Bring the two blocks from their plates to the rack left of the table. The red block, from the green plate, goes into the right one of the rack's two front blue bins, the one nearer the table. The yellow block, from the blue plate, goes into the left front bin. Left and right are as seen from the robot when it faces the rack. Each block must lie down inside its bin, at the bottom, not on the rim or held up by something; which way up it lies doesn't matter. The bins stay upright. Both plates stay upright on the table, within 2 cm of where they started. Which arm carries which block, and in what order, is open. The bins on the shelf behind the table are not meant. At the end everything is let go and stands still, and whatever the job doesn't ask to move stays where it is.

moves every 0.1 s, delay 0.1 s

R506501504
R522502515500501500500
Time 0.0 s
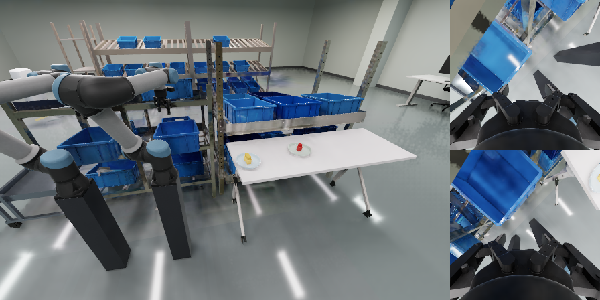C532 R396611537500600496583497444085 L270611520499600500584501445085

R548505531501502499500
R581510546501503499500
R617516555501504498500
R602514544501504498500
R628520541500504498500
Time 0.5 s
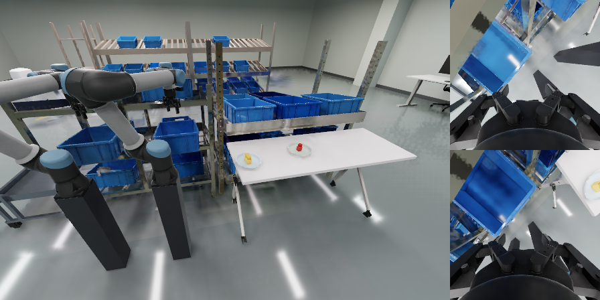C532 R416613549501600497581497442085 L270611520499600500584501445085

R598516526500503498500
R626522521500504498500
R598518512500503499500
R628525504499504498500
R600521499499503499500
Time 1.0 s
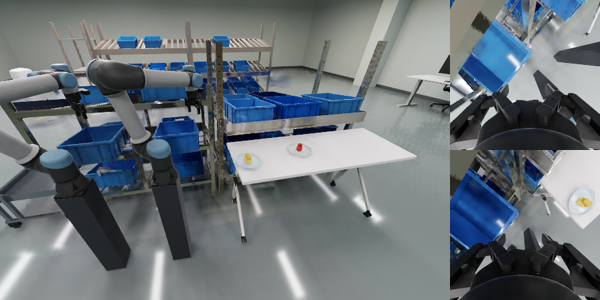C532 R446618556503600497579496439085 L270611520499600500584501445085

R625528488499504498500
R640534475499504498500
R615528476499503498500
R618531466499504499500
R606529462499503499500
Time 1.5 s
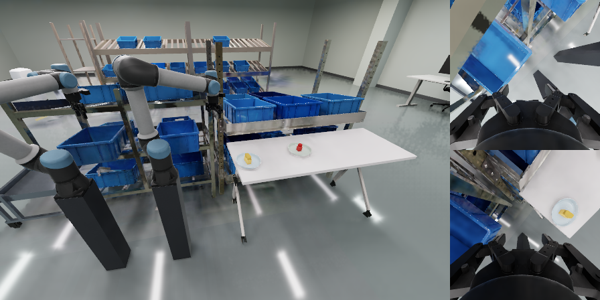C532 R482626552505600496577494436085 L270611520499600500584501445085

R587525465499503499500
R562519473
R538512482
R520507489
R510504494
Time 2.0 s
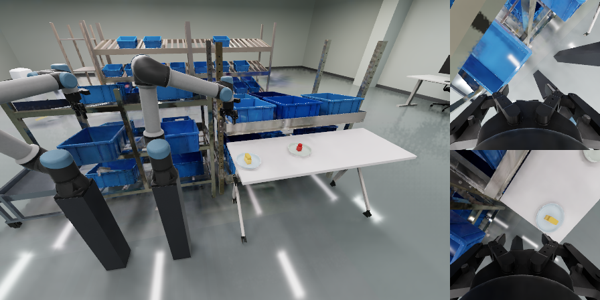C532 R505632544506600496575493434085 L270611520499600500584501445085

R504503496
R502502498
R501502499
hold
hold
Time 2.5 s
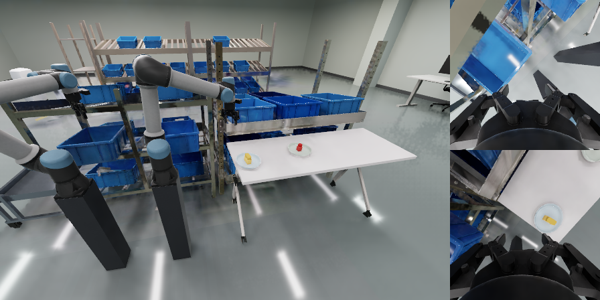C532 R507633543506600495575493434085 L270611520499600500584501445085

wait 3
R506500502
R526500509502503497500
R557501520504506494500
R594503531508510490500
R631507540511513486500
R612507533510511488500
R634513535512513485500
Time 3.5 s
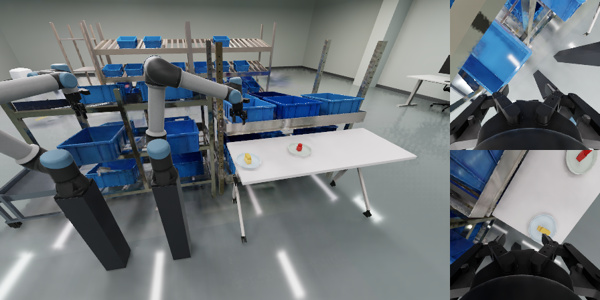C532 R527634549513599500569491429085 L270611520499600500584501445085

R601511525509510489500
R627520526511513486500
R650530525514515483500
R625527519512513485500
R644538516514515483500
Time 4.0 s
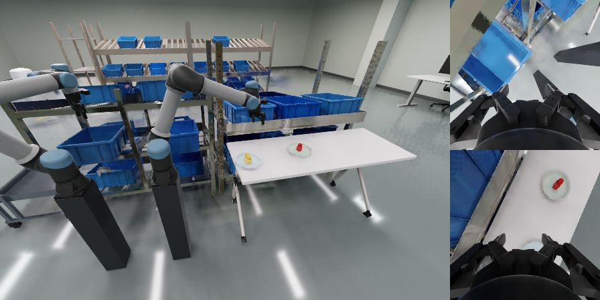C532 R569640558529595509557490418085 L270611520499600500584501445085

R606530509510511487500
R621540505512513485500
R630550499514514483500
R605542498512511486500
R608550492513512484500
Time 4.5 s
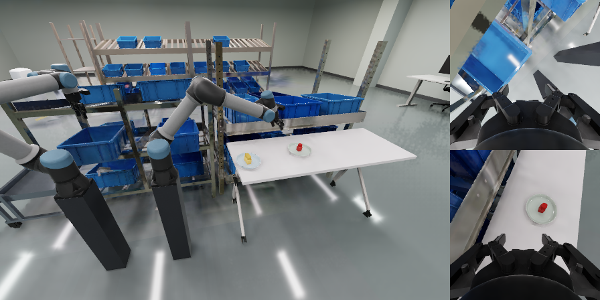C532 R602650560544589515545492411085 L270611520499600500584501445085

R602554487513512484500
R596556483513512484500
R583553482512511485500
R562542484509508489500
R539529488506505492500
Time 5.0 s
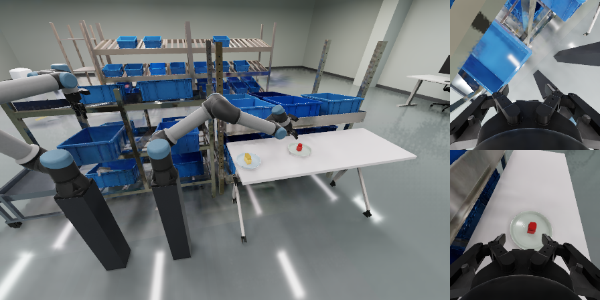C532 R634667556561577519532498405085 L270611520499600500584501445085

R522517493504503496500
R511509496502502498500
R506504498
R503502499
hold
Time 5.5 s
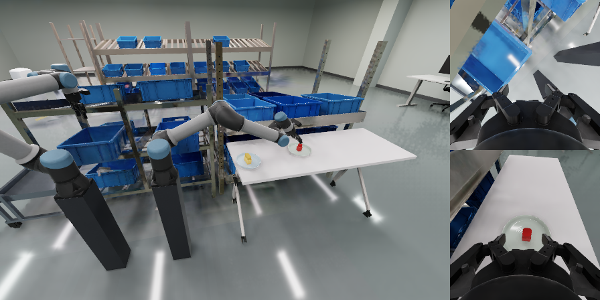C532 R639671554564574520530500405085 L270611520499600500584501445085

hold
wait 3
R501505499499502503500
R503511498498504507500
R504517497497505510500
R505520497497506512500
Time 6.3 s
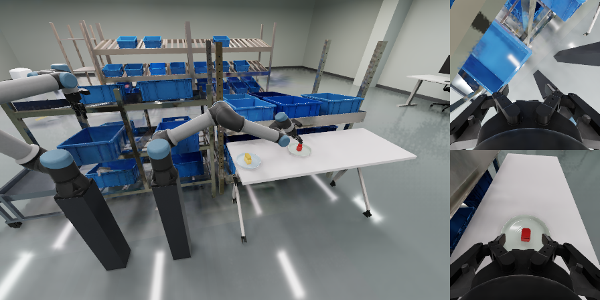C532 R640672553563576518528500404085 L270611520499600500584501445085

R506522499497506511500
R506523501498504509500
R507523503498503507500
R507523504498502505500
R507523504499502504500
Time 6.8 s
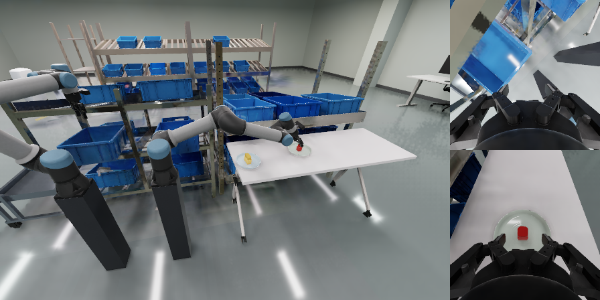C532 R642679552556582513522500403085 L270611520499600500584501445085

R507523505499501503500
R507522505
R506520505
R506519506
R505517505
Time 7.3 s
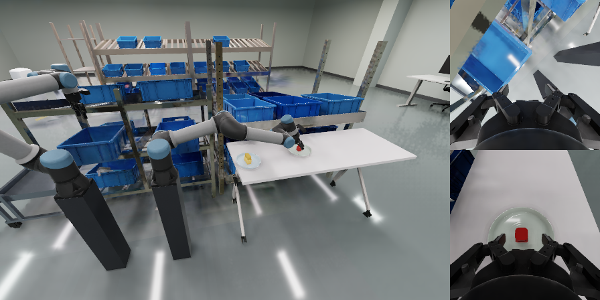C532 R646686552554583512521500402085 L270611520499600500584501445085

R504514505
R502510505500500500460
R501507504500500500460
R500504504500500500460
R499502504
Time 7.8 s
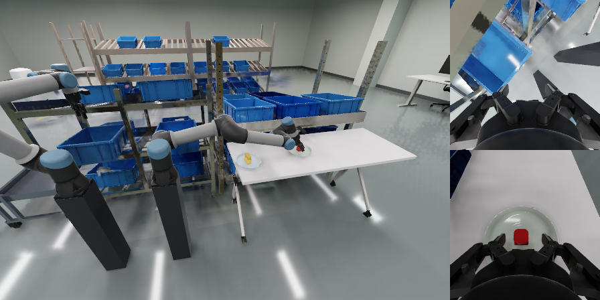C532 R647689552554583512521500402080 L270611520499600500584501445085

R498502504500500501460
R498501504500500501460
R498501504500499501460
R498501503500499500460
R499500502500499500461
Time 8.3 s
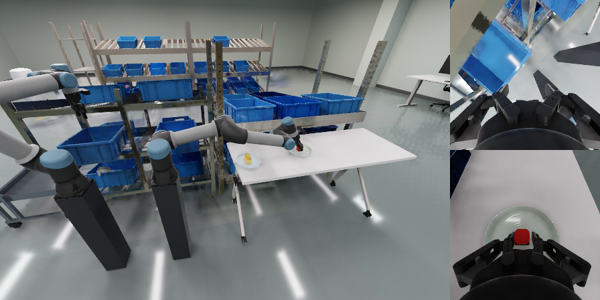C532 R647689553553584512520500402034 L270611520499600500584501445085

R499500501500500500470
R499500500500500500470
R499500500500500500470
hold
hold
hold
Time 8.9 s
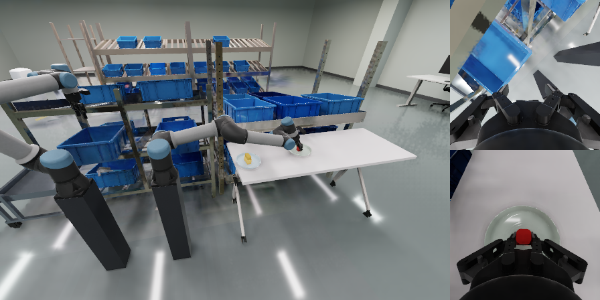C532 R647689553554584512521500402029 L270611520499600500584501445085

hold
R498495499
R496489498
R494483497
R493478497
R493473497
R496476497
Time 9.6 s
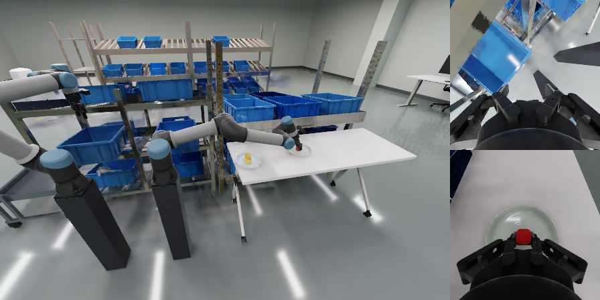C532 R645688553553584512521500402029 L270611520499600500584501445085

R498481498
R500485498
R501488499
R502490499
R502491499
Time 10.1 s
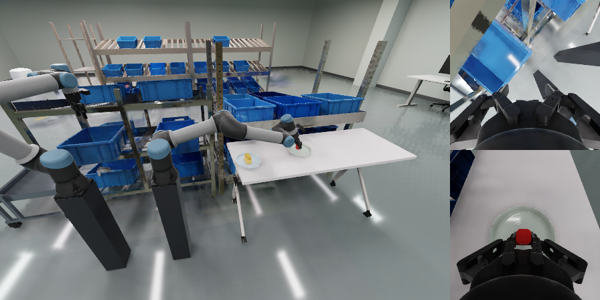C532 R644684553553584512521500402029 L270611520499600500584501445085

R502494499
R501497499
R501499499
hold
R500502499
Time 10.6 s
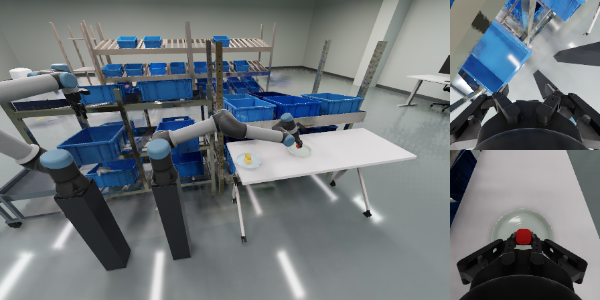C532 R644682553554584512521500402029 L270611520499600500584501445085

R500502499
R500502499
R500502499
R500502499
R500502499
R500502499
hold
R499501500
R496498502500499500490
R492493504500498501490
R486485507500496500490
R480476511501495500490
R472468514502493500490
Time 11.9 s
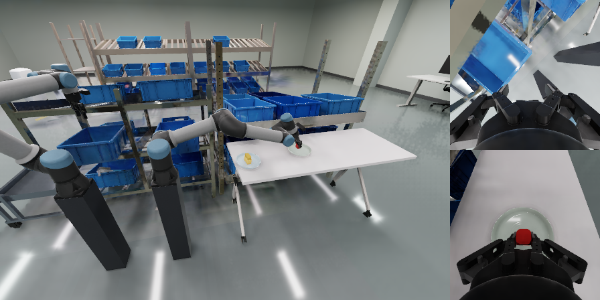C532 R643681553553584512522500402029 L270611520499600500584501445085

R463461518502491500490
R454456520503490500490
R444451521503488500490
R433448520503487499490
R422446519503486499490
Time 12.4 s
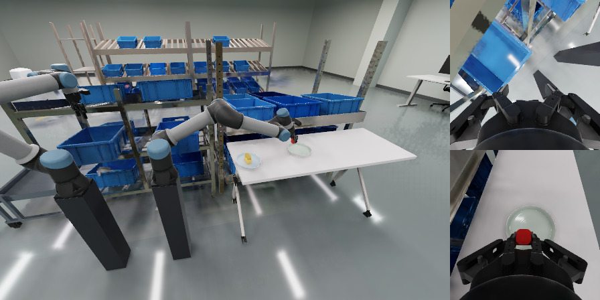C532 R630670557551584520531503405029 L270611520499600500584501445085

R411446518503486499490
R400447516504485499490
R390449513504485499490
R381451510504484499490
R406463507503487499490
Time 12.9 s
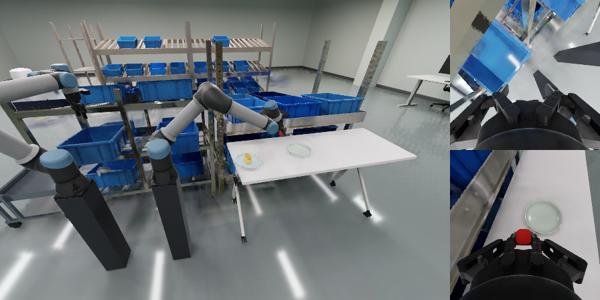C532 R602655561548583530545506411029 L270611520499600500584501445085

R400466504503487499490
R393470502504487499490
R379471499504486498490
R401478499504489499490
R394480497504488498490
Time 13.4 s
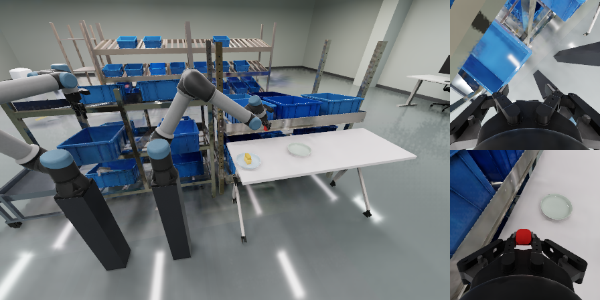C532 R574647562544581538555508417029 L270611520499600500584501445085

R388484494504488498490
R378487491504487498490
R370490489504487498490
R398493491503490499490
R399496490503490499490
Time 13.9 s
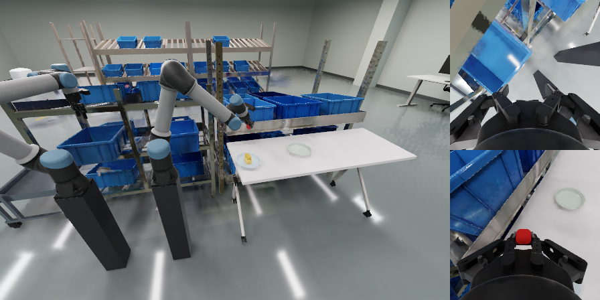C532 R541643559540579546565511425029 L270611520499600500584501445085

R402499489503490498490
R399502488503490498490
R401504487503490498490
R408505487503491498490
R419506488502492499490
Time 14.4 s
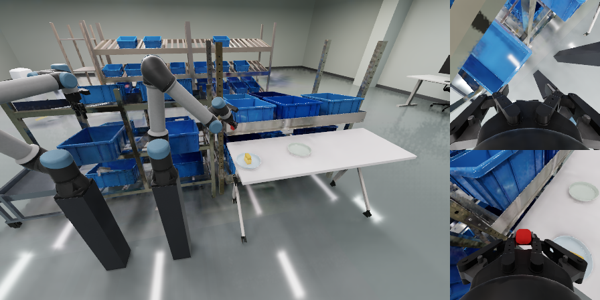C532 R511643556536577552572512432029 L270611520499600500584501445085

R434505491502493499490
R452504494502495499490
R469502497501497499490
R482501499
R490500500
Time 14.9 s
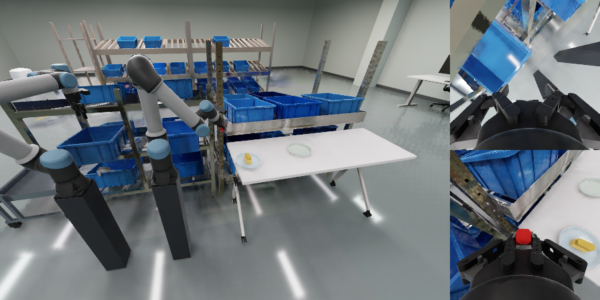C532 R493644553534576556576512437029 L270611520499600500584501445085

R494500501
R496499501
R497499501
R498499501
hold
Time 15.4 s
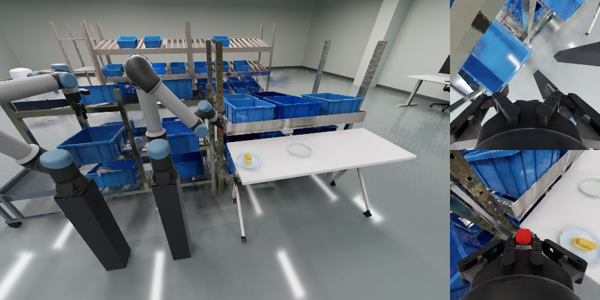C532 R491644553534576556577512437029 L270611520499600500584501445085

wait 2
R487500511501495500490
R449500537505483499490
R394499565510467498490
R400499560509469498490
R355497570513457498490
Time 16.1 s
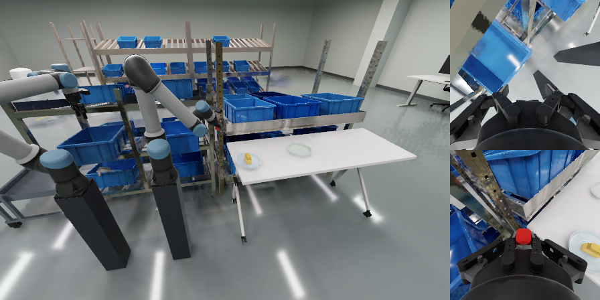C532 R477644563525572564586514451029 L270611520499600500584501445085

R385498550510467498490
R353496547512459499490
R386497532509468499490
R370495525510465500490
R386496515509469500490
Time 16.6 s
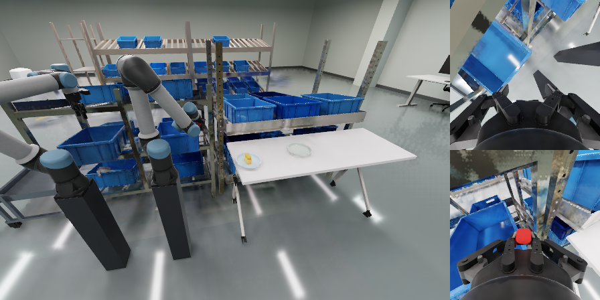C532 R443643577502565576598515484029 L270611520499600500584501445085

R414497509507477500490
R443498504505485500490
R469500502503492500490
R485501501501496500490
R493501500
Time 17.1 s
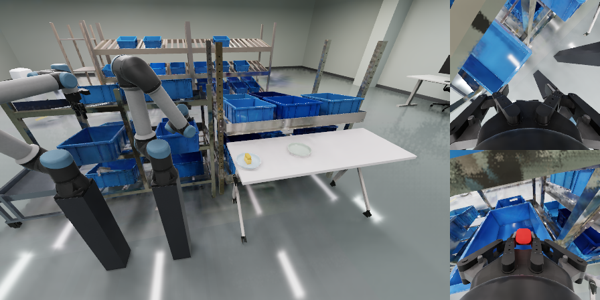C532 R419641581485559579599515507029 L270611520499600500584501445085

R497502500
hold
hold
hold
R499506504498498500490
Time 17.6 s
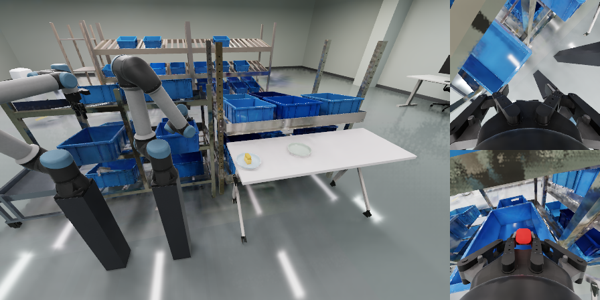C532 R417642581484559579599515509029 L270611520499600500584501445085

R492522514493493499490
R480547527486484496490
R464577539478475493490
R446605545472465489490
R452589536477470491490
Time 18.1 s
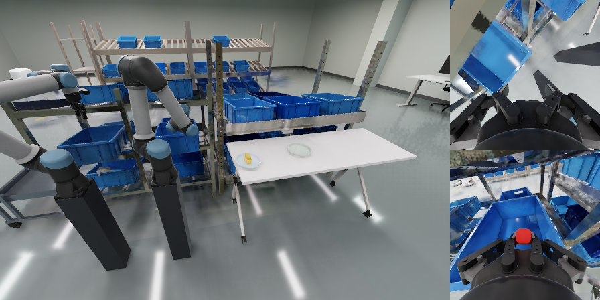C532 R413652586477567570597514518029 L270611520499600500584501445085

R440603531475466489490
R433608523475464488490
R446586515481471490490
R445584509482471491490
R456567504486477492490
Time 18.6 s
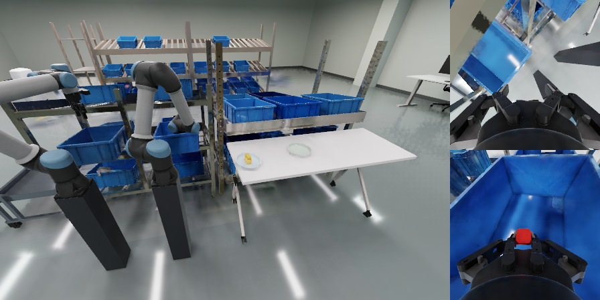C532 R396682595466585540587513547029 L270611520499600500584501445085

R469547502490484495490
R480530501494490496490
R490516501497494498490
R496507502498497499490
R499503502
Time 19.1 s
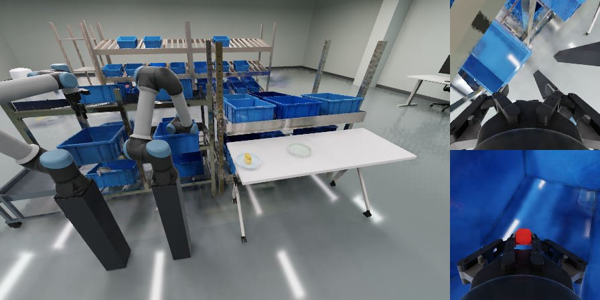C532 R386696595465590525579514560029 L270611520499600500584501445085

R500501502
R501500502
hold
hold
R504503497499499498490
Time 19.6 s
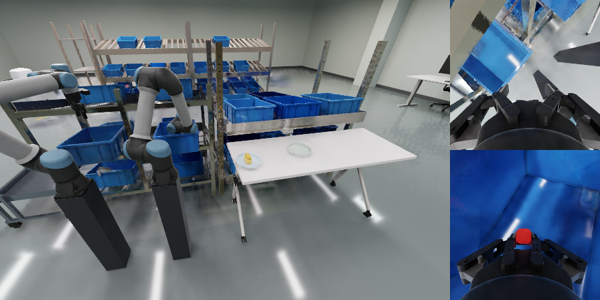C532 R386696596465590524578515560029 L270611520499600500584501445085

R506508493496498497490
R508512490495497495490
R508513490494497495490
R508513489494497495490
R508513489494497495490
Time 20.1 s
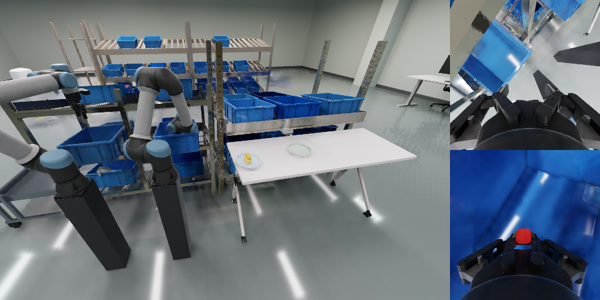C532 R388699594467592520578514562029 L270611520499600500584501445085

R508512489494497496490
R507510491495497496490
R505507494496498498540
R503504496498499499540
R501502498499499499540
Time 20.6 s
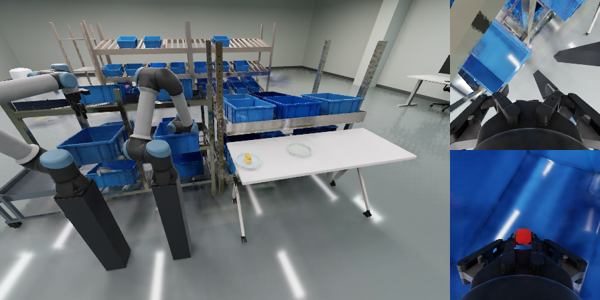C532 R390702591471595513576515563029 L270611520499600500584501445085

R500501499499500500540
R500501499500500500538
R500500499500500500522
R500500499500500500508
hold
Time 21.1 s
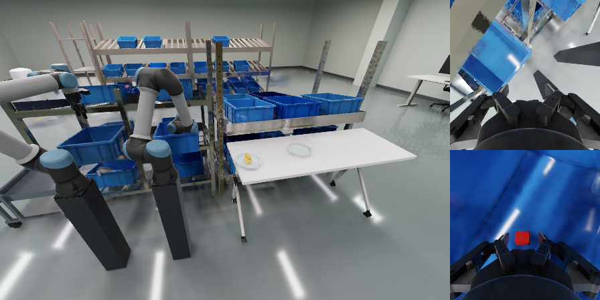C532 R390702591471595513576515563069 L270611520499600500584501445085

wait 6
R497495504502501502500
R494491508504502503500
R492487511506504505500
R490483513508505506500
R490482514509505506500
R490482514509505506500
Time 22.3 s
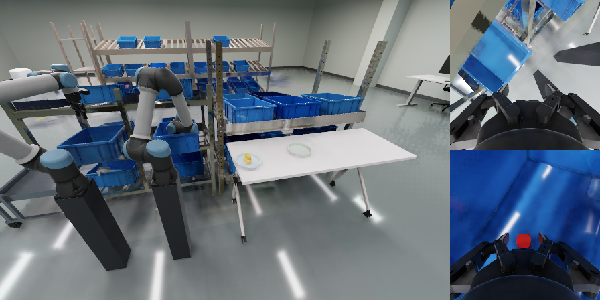C532 R388700593468593517577515562070 L270611520499600500584501445085

R493486511506504504500
R496490508504503503500
R498494505502502502500
R499496503
R500497502
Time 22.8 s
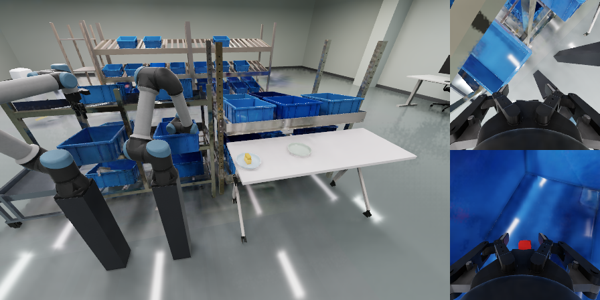C532 R386697596465591524579514560070 L270611520499600500584501445085

R501498501
R501498501
hold
hold
hold
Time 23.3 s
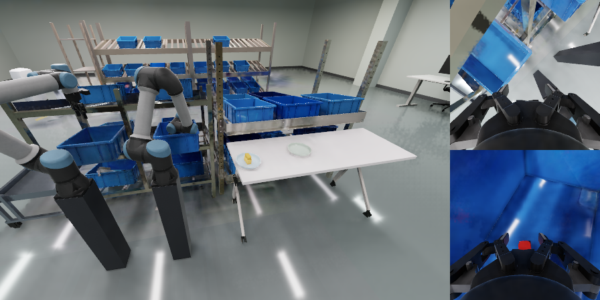C532 R386696596465590525579514560070 L270611520499600500584501445085

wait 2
R502496499
R510485496501502501500
R520468492502505503500
R532449485504508504500
R542431477506511506500
R549418467507514507500
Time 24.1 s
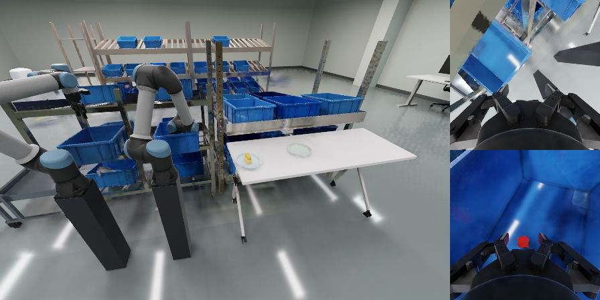C532 R390689594464589527581515557070 L270611520499600500584501445085

R551411458508516508500
R549410449510518508500
R544414443510519508500
R537422440511520508500
R529433441511519507500
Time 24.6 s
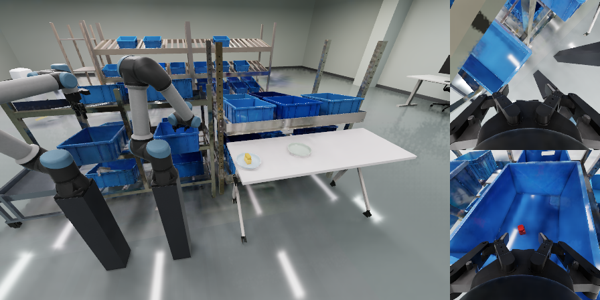C532 R407660580463582543589517542070 L270611520499600500584501445085

R522446445511518506500
R515458452510516505500
R510470461508513503500
R505481472506509502500
R502489482504506501500
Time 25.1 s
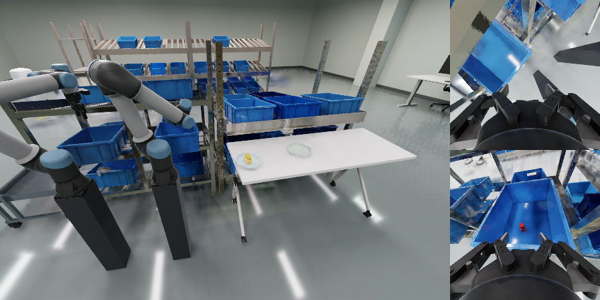C532 R412646565468575557594518529070 L270611520499600500584501445085

R501495490502503501500
R500498494
R500500497
hold
hold
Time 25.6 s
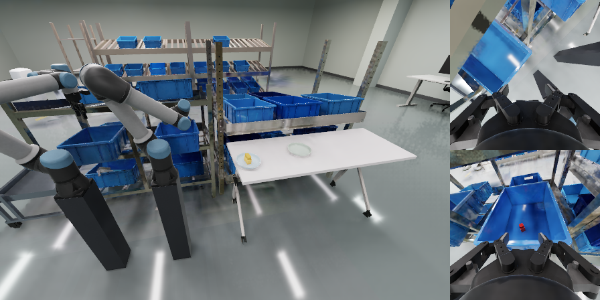C532 R413644563469574560595518526070 L270611520499600500584501445085

R506501501
R523501504499500498500
R551502508498501495500
R585503510497501492500
R620506507495501489500
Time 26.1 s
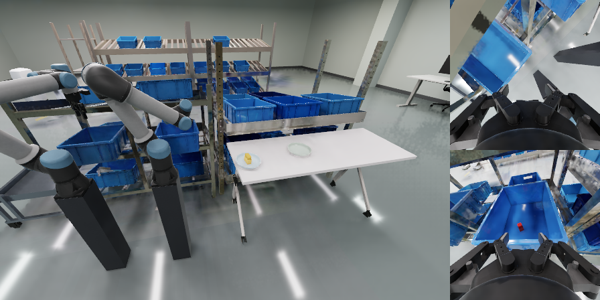C532 R417645563470575559595517526070 L270611520499600500584501445085

R604505505496501490500
R627510496494500489500
R648516484493500489500
R622514484494499491500
R644521468493499490500
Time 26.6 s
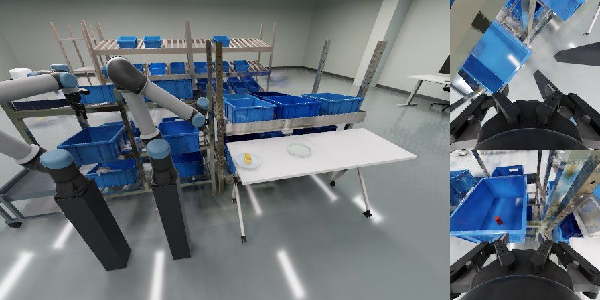C532 R452647563479580556597508525070 L270611520499600500584501445085

R607517473494499493500
R628524455493498493500
R597519463495498495500
R619528444494497495500
R591522454495498496500
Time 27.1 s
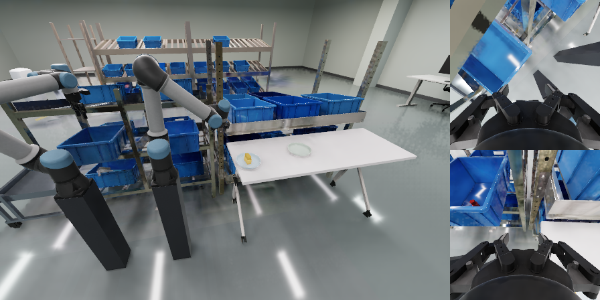C532 R488652553485585550597502526070 L270611520499600500584501445085

R608531435494497496500
R616537417493496496500
R594532430495497497500
R595536419495496497500
R586537417495496498500
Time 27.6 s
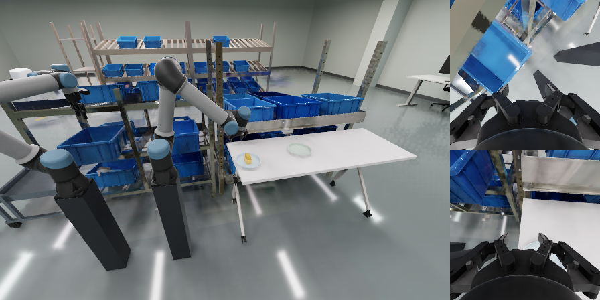C532 R519661534487589545596500529070 L270611520499600500584501445085

R576536419496496499500
R560530432497497499500
R540522453498498500500
R524514472
R513508485
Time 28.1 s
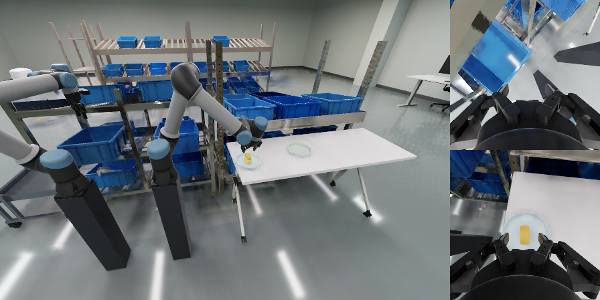C532 R539670513486590541595500532070 L270611520499600500584501445085

R507505493
R504503497
R503502499
R502501500
hold
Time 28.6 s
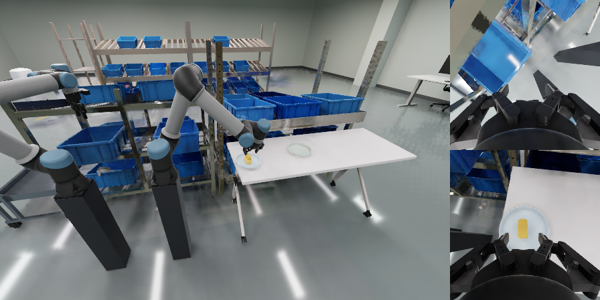C532 R542671510486590541595500532070 L270611520499600500584501445085

hold
hold
R499500502
R499500502
R499500501
R499500501
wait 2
R497505503
R496510504
R495516506
R495520507
R495520506
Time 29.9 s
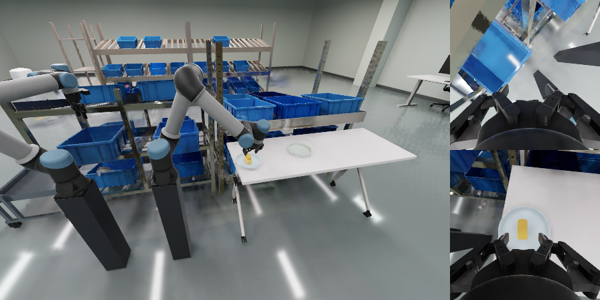C532 R541674511486590541595500532070 L270611520499600500584501445085

R495521507
R495521507500499500500
R495523507
R495524508
R496522507
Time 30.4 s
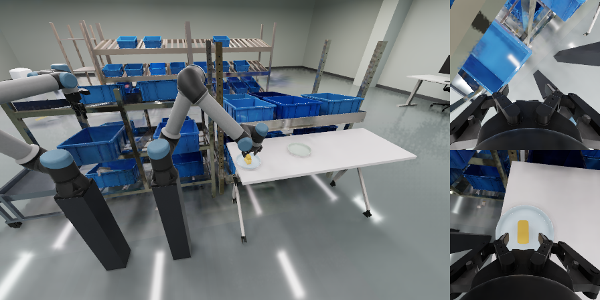C532 R540680513486590540595500533070 L270611520499600500584501445085

R496522507
R497520506
R497520506
R497519506
R498517505
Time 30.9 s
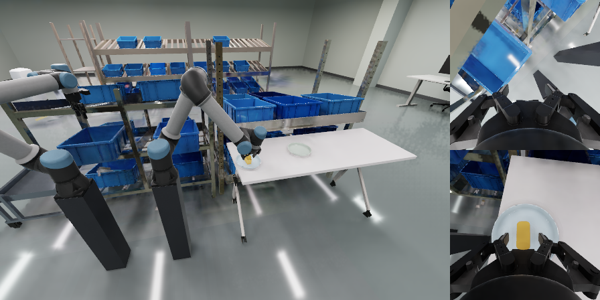C532 R539686515486590540594500533070 L270611520499600500584501445085

R498514504
R499510503500500501460
R499507502500500501460
R499504501500500500460
R500503500
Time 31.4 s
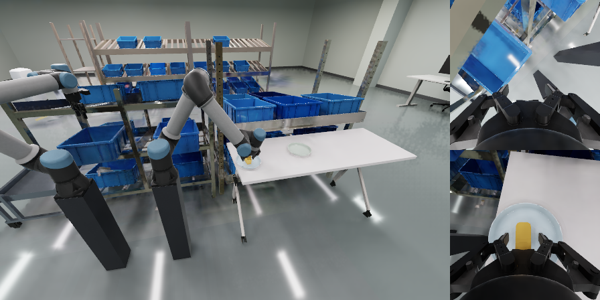C532 R538689516486590540594500533065 L270611520499600500584501445085

R500502500500500500460
R500501500500500500460
R500501500500500500469
R499501500500500500470
R499501500500500500470
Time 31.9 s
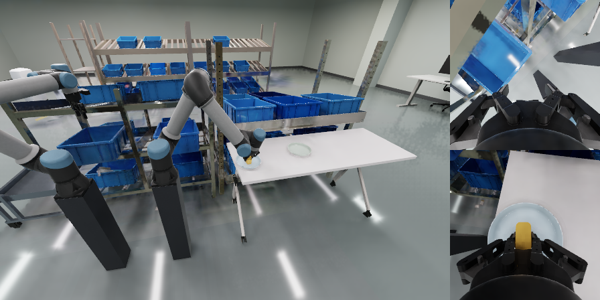C532 R539689516486590540594500533029 L270611520499600500584501445085

R499501500
R499501499
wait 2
R497495499
R495489498
R494484497
R493479496
R493476495
R495480496
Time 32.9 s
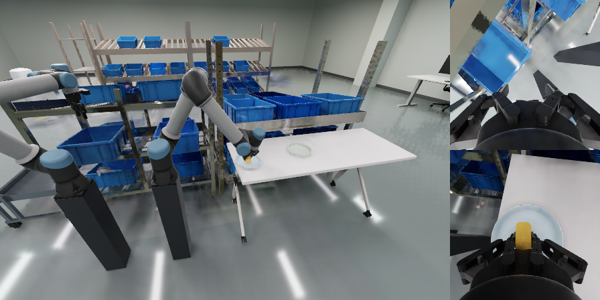C532 R537686516486590541594500533029 L270611520499600500584501445085

R497485496
R499490497
R500493497
R500495497
R501496497
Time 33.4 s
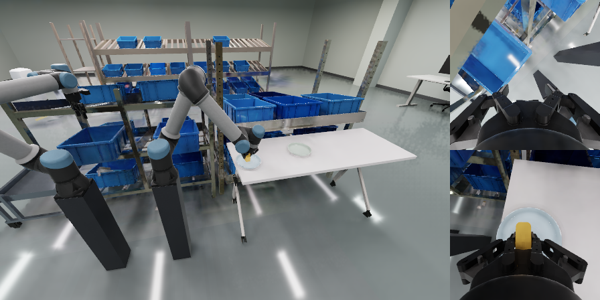C532 R536683516486590541594500533029 L270611520499600500584501445085

R501498498
hold
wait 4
L496500499500498500500
L483500497500494500500
L465500492500488500500
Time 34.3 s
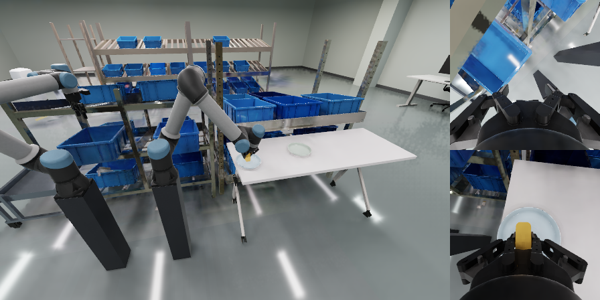C532 R536682515486590540594500533029 L270611520499600500584501445085

L444500485500480500500
L425500476500473500500
L410500465500466500500
L401500453500462500500
L398500442500459500500
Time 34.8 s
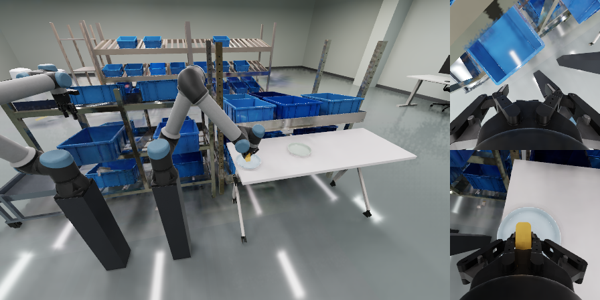C532 R536682515486590540594500533029 L252611515499600500594501465085

L401500433500459500500
L410500428500460500500
L423500428500463500500
L439500435500469500500
L456500449500477500500
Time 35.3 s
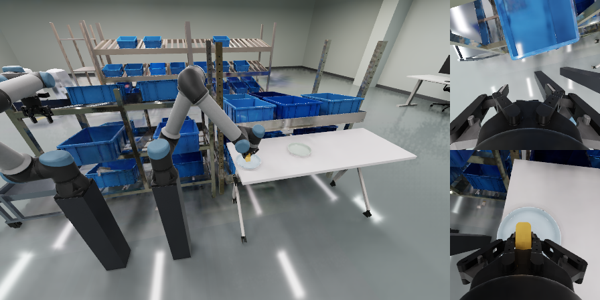C532 R536683515486590540594500533029 L222611495499600500600501509085

L472500466500485500500
L484500480500491500500
L492500489500495500500
L496500495
L498500497
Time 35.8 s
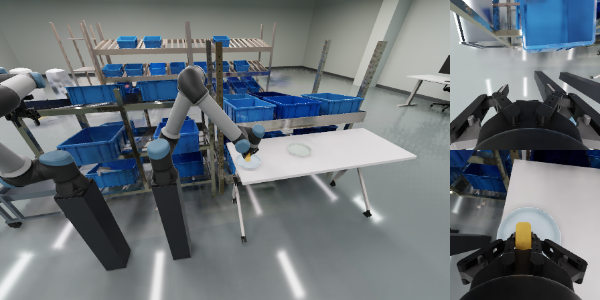C532 R536682515486590540594500533029 L215611486499600499598501521085

hold
hold
R495496505
R482485520499500500490
R461470542498500500490
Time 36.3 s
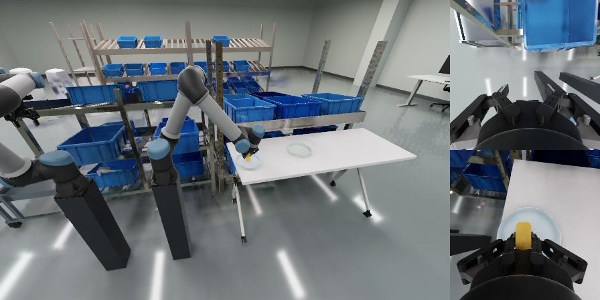C532 R536682515486590540594500533029 L215611486499600499598501522085

R433452565497500500490
R400437585496500500490
R413447570496500500490
R387441576496499499490
R413458553
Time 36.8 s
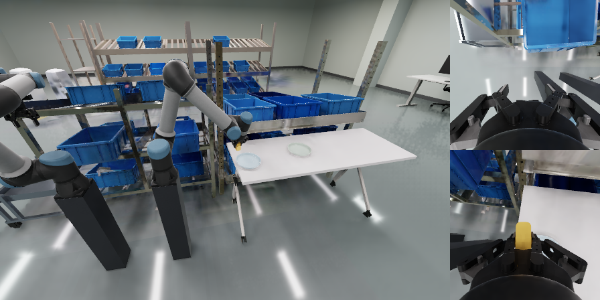C532 R517669534486592538594501533029 L215611486499600499597501522085

R383451558
R408464541
R376458543499500499490
R402468530
R371464528
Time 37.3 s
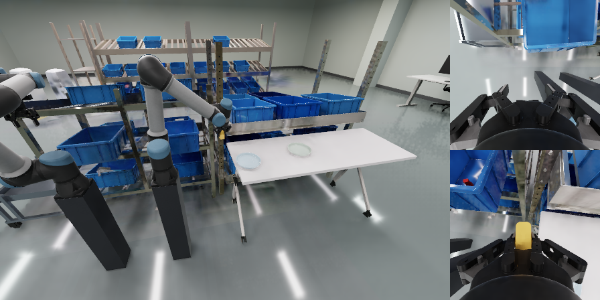C532 R487656551487592536594501534029 L215611486499600499597501522085

R399474518
R372472512501500499490
R401481506
R379481498
R367484487502501500490
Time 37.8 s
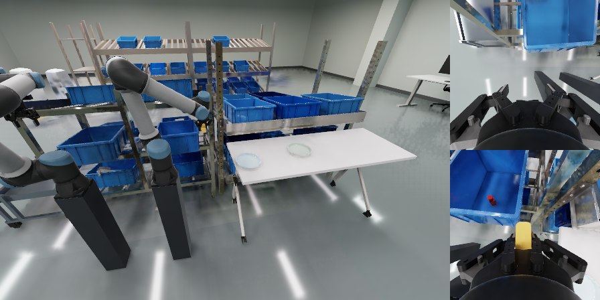C532 R453647558487592536594500534029 L215611486499600499598501522085

R392488486
R389491478503501501490
R397495473503500501490
R407498471503500501490
R426501474503500501490
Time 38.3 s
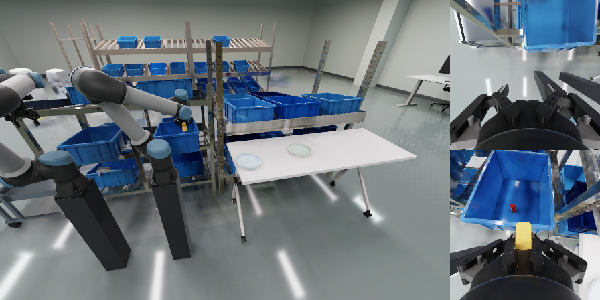C532 R418643554487592538594500533029 L215611486499600499598501522085

R451502480
R471502487
R485502492
R493501496
R497501498
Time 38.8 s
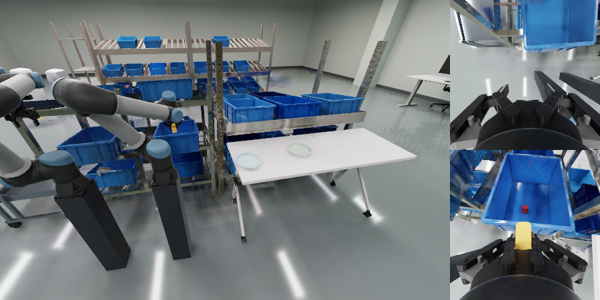C532 R404643549486591540594500533029 L215611486499600499598501522085

R499501498
hold
hold
hold
R499500501
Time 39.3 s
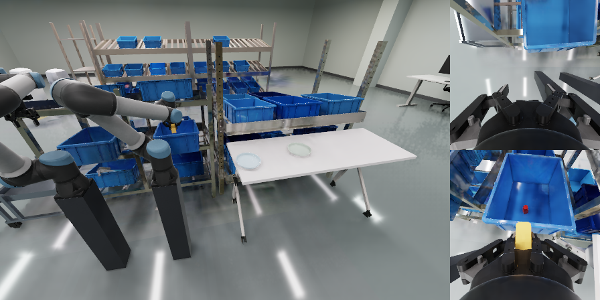C532 R403643548486591540594500533029 L215611486499600499598501522085

R494499503
R486497506498499500490
R476496509
R465494513497499499490
R454492516497499499490
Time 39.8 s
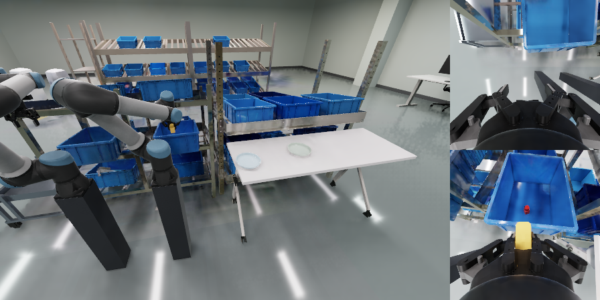C532 R400643549486591539594500533029 L215611486499600499598501522085

R442490518497499498490
R430489519497499498490
R418489518
R407489516500500499490
R396489512
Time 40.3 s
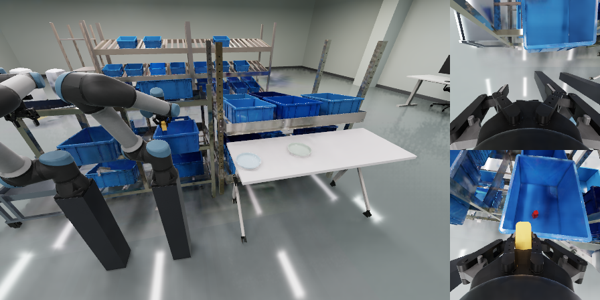C532 R380640554488593536594499534029 L215611486499600499598501522085

R387490506503500500490
R380491499504500501490
R375492491505500502490
R374493482506500503490
R377494474506500504490
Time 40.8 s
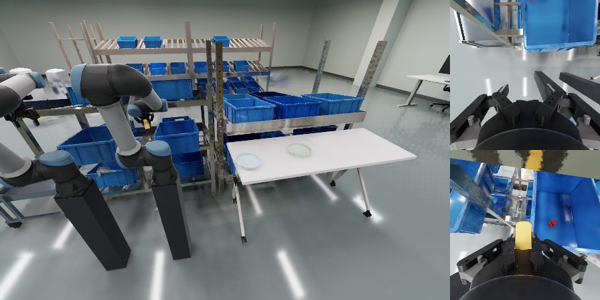C532 R349638555488592538594498534029 L215611486499600499598501522085

R384495467506500505490
R394497463506500506490
R408498463505500506490
R425499466504500506490
R445499474503500505490
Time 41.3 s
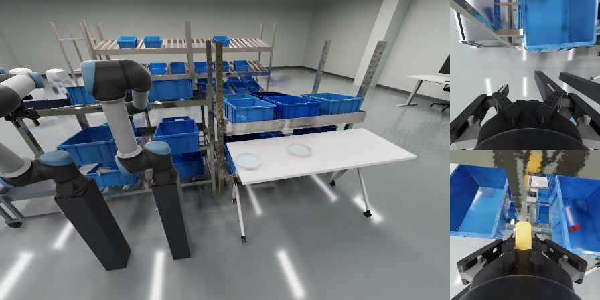C532 R314637545483588544594501534029 L215611486499600499598501522085

R464499483502500503490
R479499491
R488499496
R493499499
R496499500
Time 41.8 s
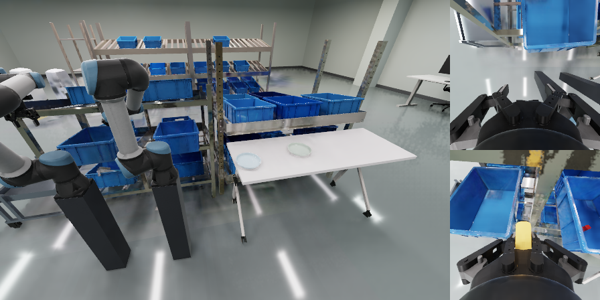C532 R306637541481587545594503534029 L215611486499600499598501522085

R497500501
R498500501
hold
hold
hold
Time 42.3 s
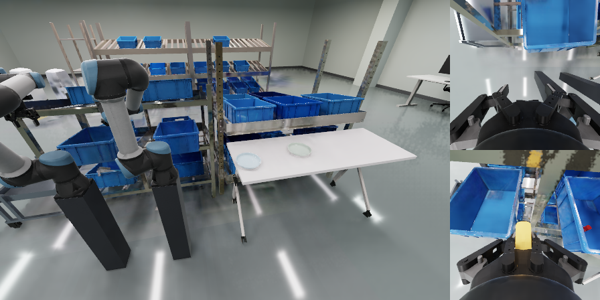C532 R305636541481587546594503534029 L215611486499600499598501522085

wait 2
R495500504
R479503514502501500490
R455508528505503499490
R426516540508506499490
R400529546512508499490
R380543545514509500490
R402539533511507501490
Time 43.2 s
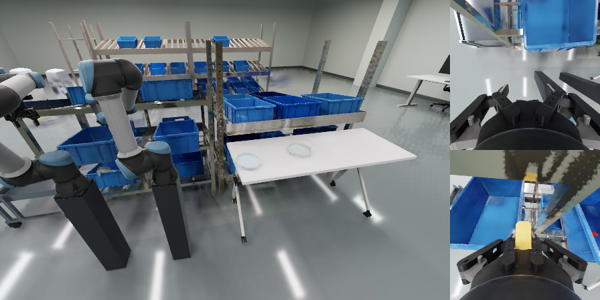C532 R289640550483584551595500530029 L215611486499600499598501522085

R398549524512507502490
R402556514512506502490
R407558507511506503490
R424552502509505503490
R448538499506504502490
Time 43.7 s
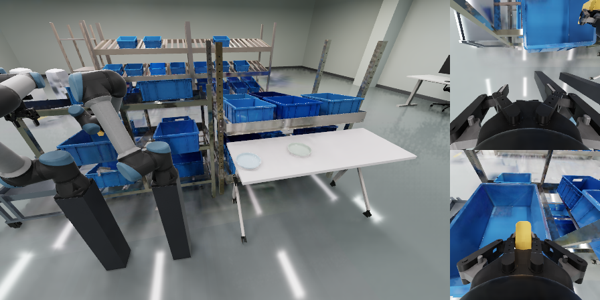C532 R259654558486577563597498523029 L215611486499600499598501522085

R469524498504502501490
R484513498
R492507499
R497503499
R499502499
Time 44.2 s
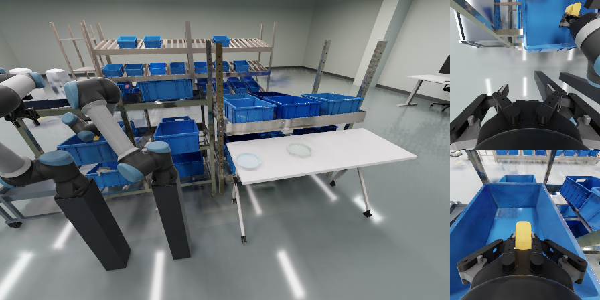C532 R248661558487574566598499521029 L215611486499600499598501522085

hold
hold
R498505502498501500490
R491518506494502499490
R482537511489504497490
R475557516483506495490
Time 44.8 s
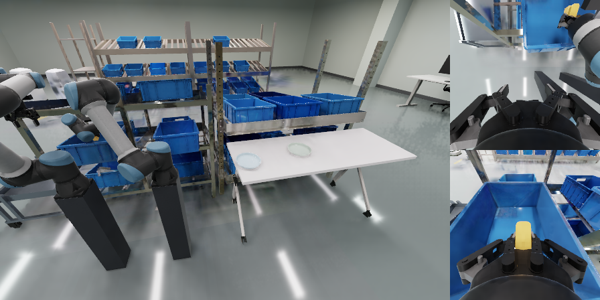C532 R247663558487575565598499520029 L215611486499600499598501522085

R471574519478508493490
R472584519475511491490
R476585517474512491490
R483577513476512491490
R489561509481510493490
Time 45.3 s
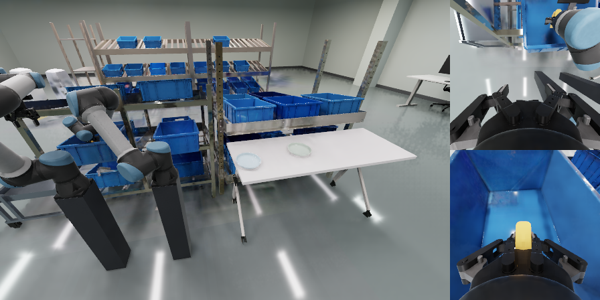C532 R238687563499589546599495512029 L215611486499600499598501522085

R495541506487507495490
R499524504492505497490
R501513503495503499490
R502506503497501499490
R502503503
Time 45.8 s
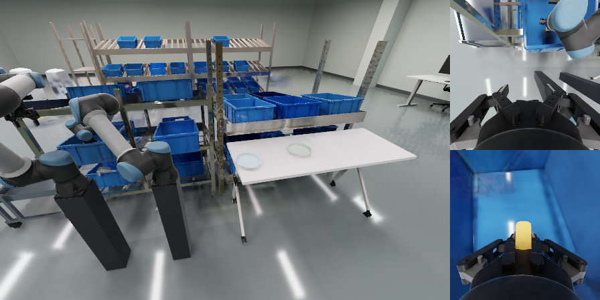C532 R236696564505593536599492507029 L215611486499600499598501522085

R502501503
R502501503
R501500502
hold
hold
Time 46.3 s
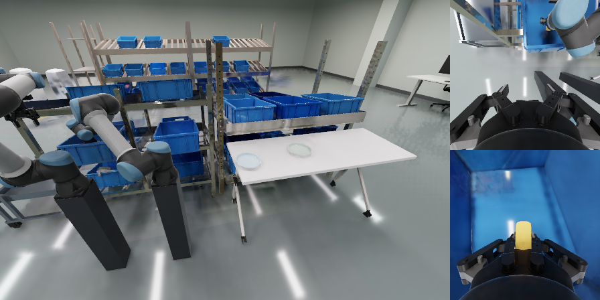C532 R237697564506594535599492507029 L215611486499600499598501522085

R502503495499501500490
R503507491497501500490
R504511487495501499490
R504510487495501499490
R505511486495501499490
R505511486495501499490
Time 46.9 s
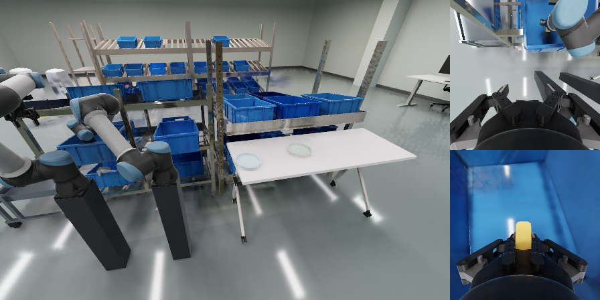C532 R237699562506595532599492506029 L215611486499600499598501522085

R505511486495501499490
R505509488495501499490
R504507491497501499540
R503504494498501499540
R502503496499501500540
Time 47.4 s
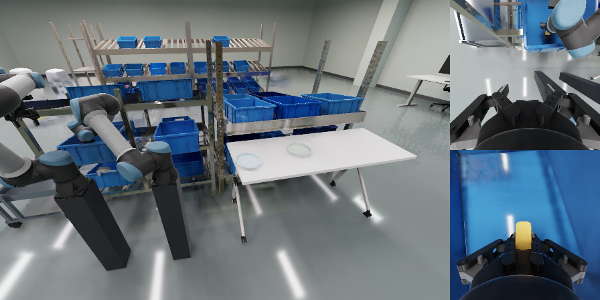C532 R238702559507596527599491506029 L215611486499600499598501522085

R501502497499501500540
R501501498500500500538
R501501498500500500522
R501500499500500500508
hold
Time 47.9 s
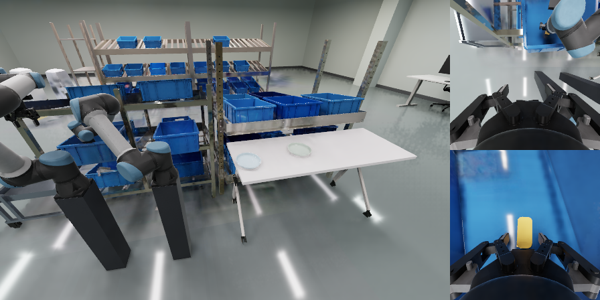C532 R239702558508596526599491505070 L215611486499600499598501522085

hold
R499498500
R498498501
R498498501
R498498501
R499498501
R497494505502500500500
R496491509504499501500
R494487513506499501500
R493485516507498502500
R493484518508498502500
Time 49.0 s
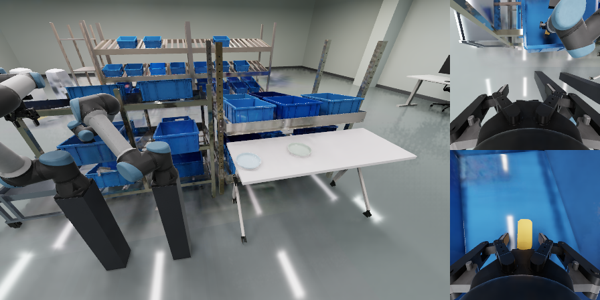C532 R238701560507596529599491505070 L215611486499600499598501522085

R494486515507498501500
R495489511505499501500
R497492507503499501500
R498495503
R498497501
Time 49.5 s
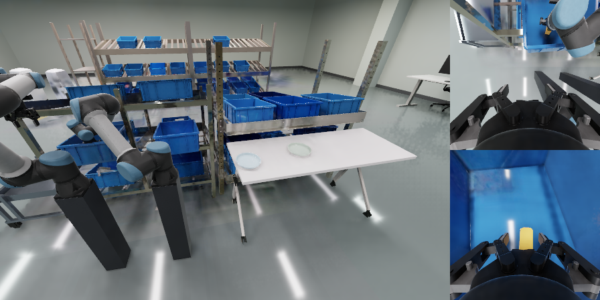C532 R237698564505594535599492506070 L215611486499600499598501522085

R499498501
hold
hold
R501494500502499500500
R503482498506497502500
R507465496511495504500
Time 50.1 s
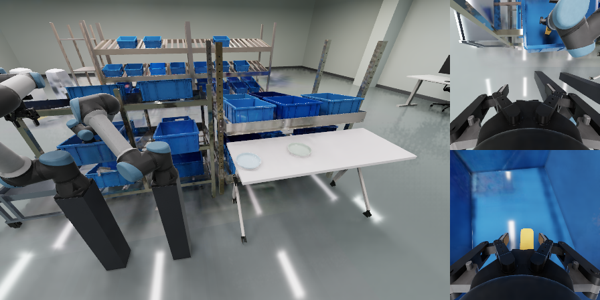C532 R237697565505593536599493507070 L215611486499600499598501522085

R512446492517492506500
R518429488522490507500
R525418484525489508500
R531415480526489508500
R533422479524491507500
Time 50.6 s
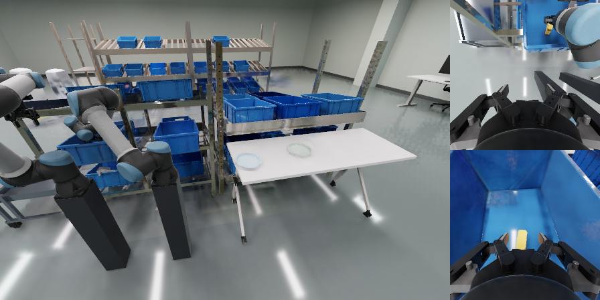C532 R241677562494584554599497515070 L215611486499600499598501522085

R529438481519493505500
R521459486512496503500
R513476491507498502500
R507489494503499501500
R503496496
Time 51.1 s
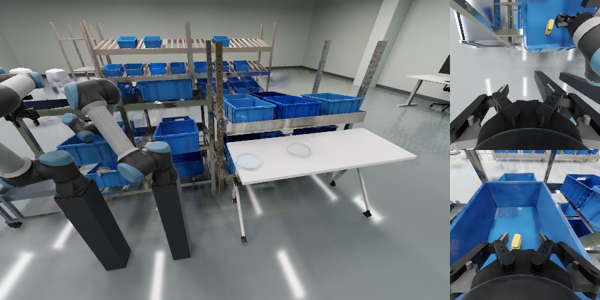C532 R248662558487574566598499520070 L215611486499600499598501522085

R502499497
R501501498
hold
hold
hold
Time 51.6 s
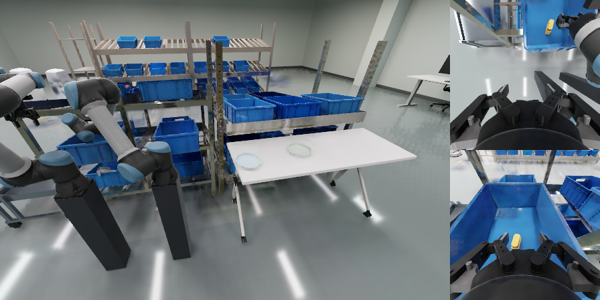C532 R248662558487574566598499520070 L215611486499600499598501522085

hold
hold
hold
hold
hold
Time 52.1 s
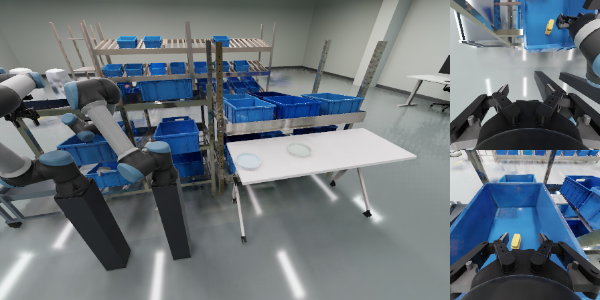C532 R248662557487574566598499521070 L215611486499600499598501522085

hold
hold
hold
hold
hold
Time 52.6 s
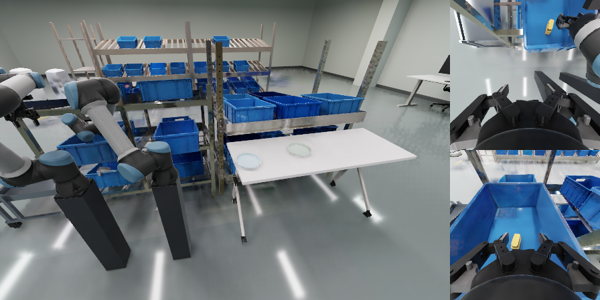C532 R248662557487574566598499521070 L215611486499600499598501522085

done
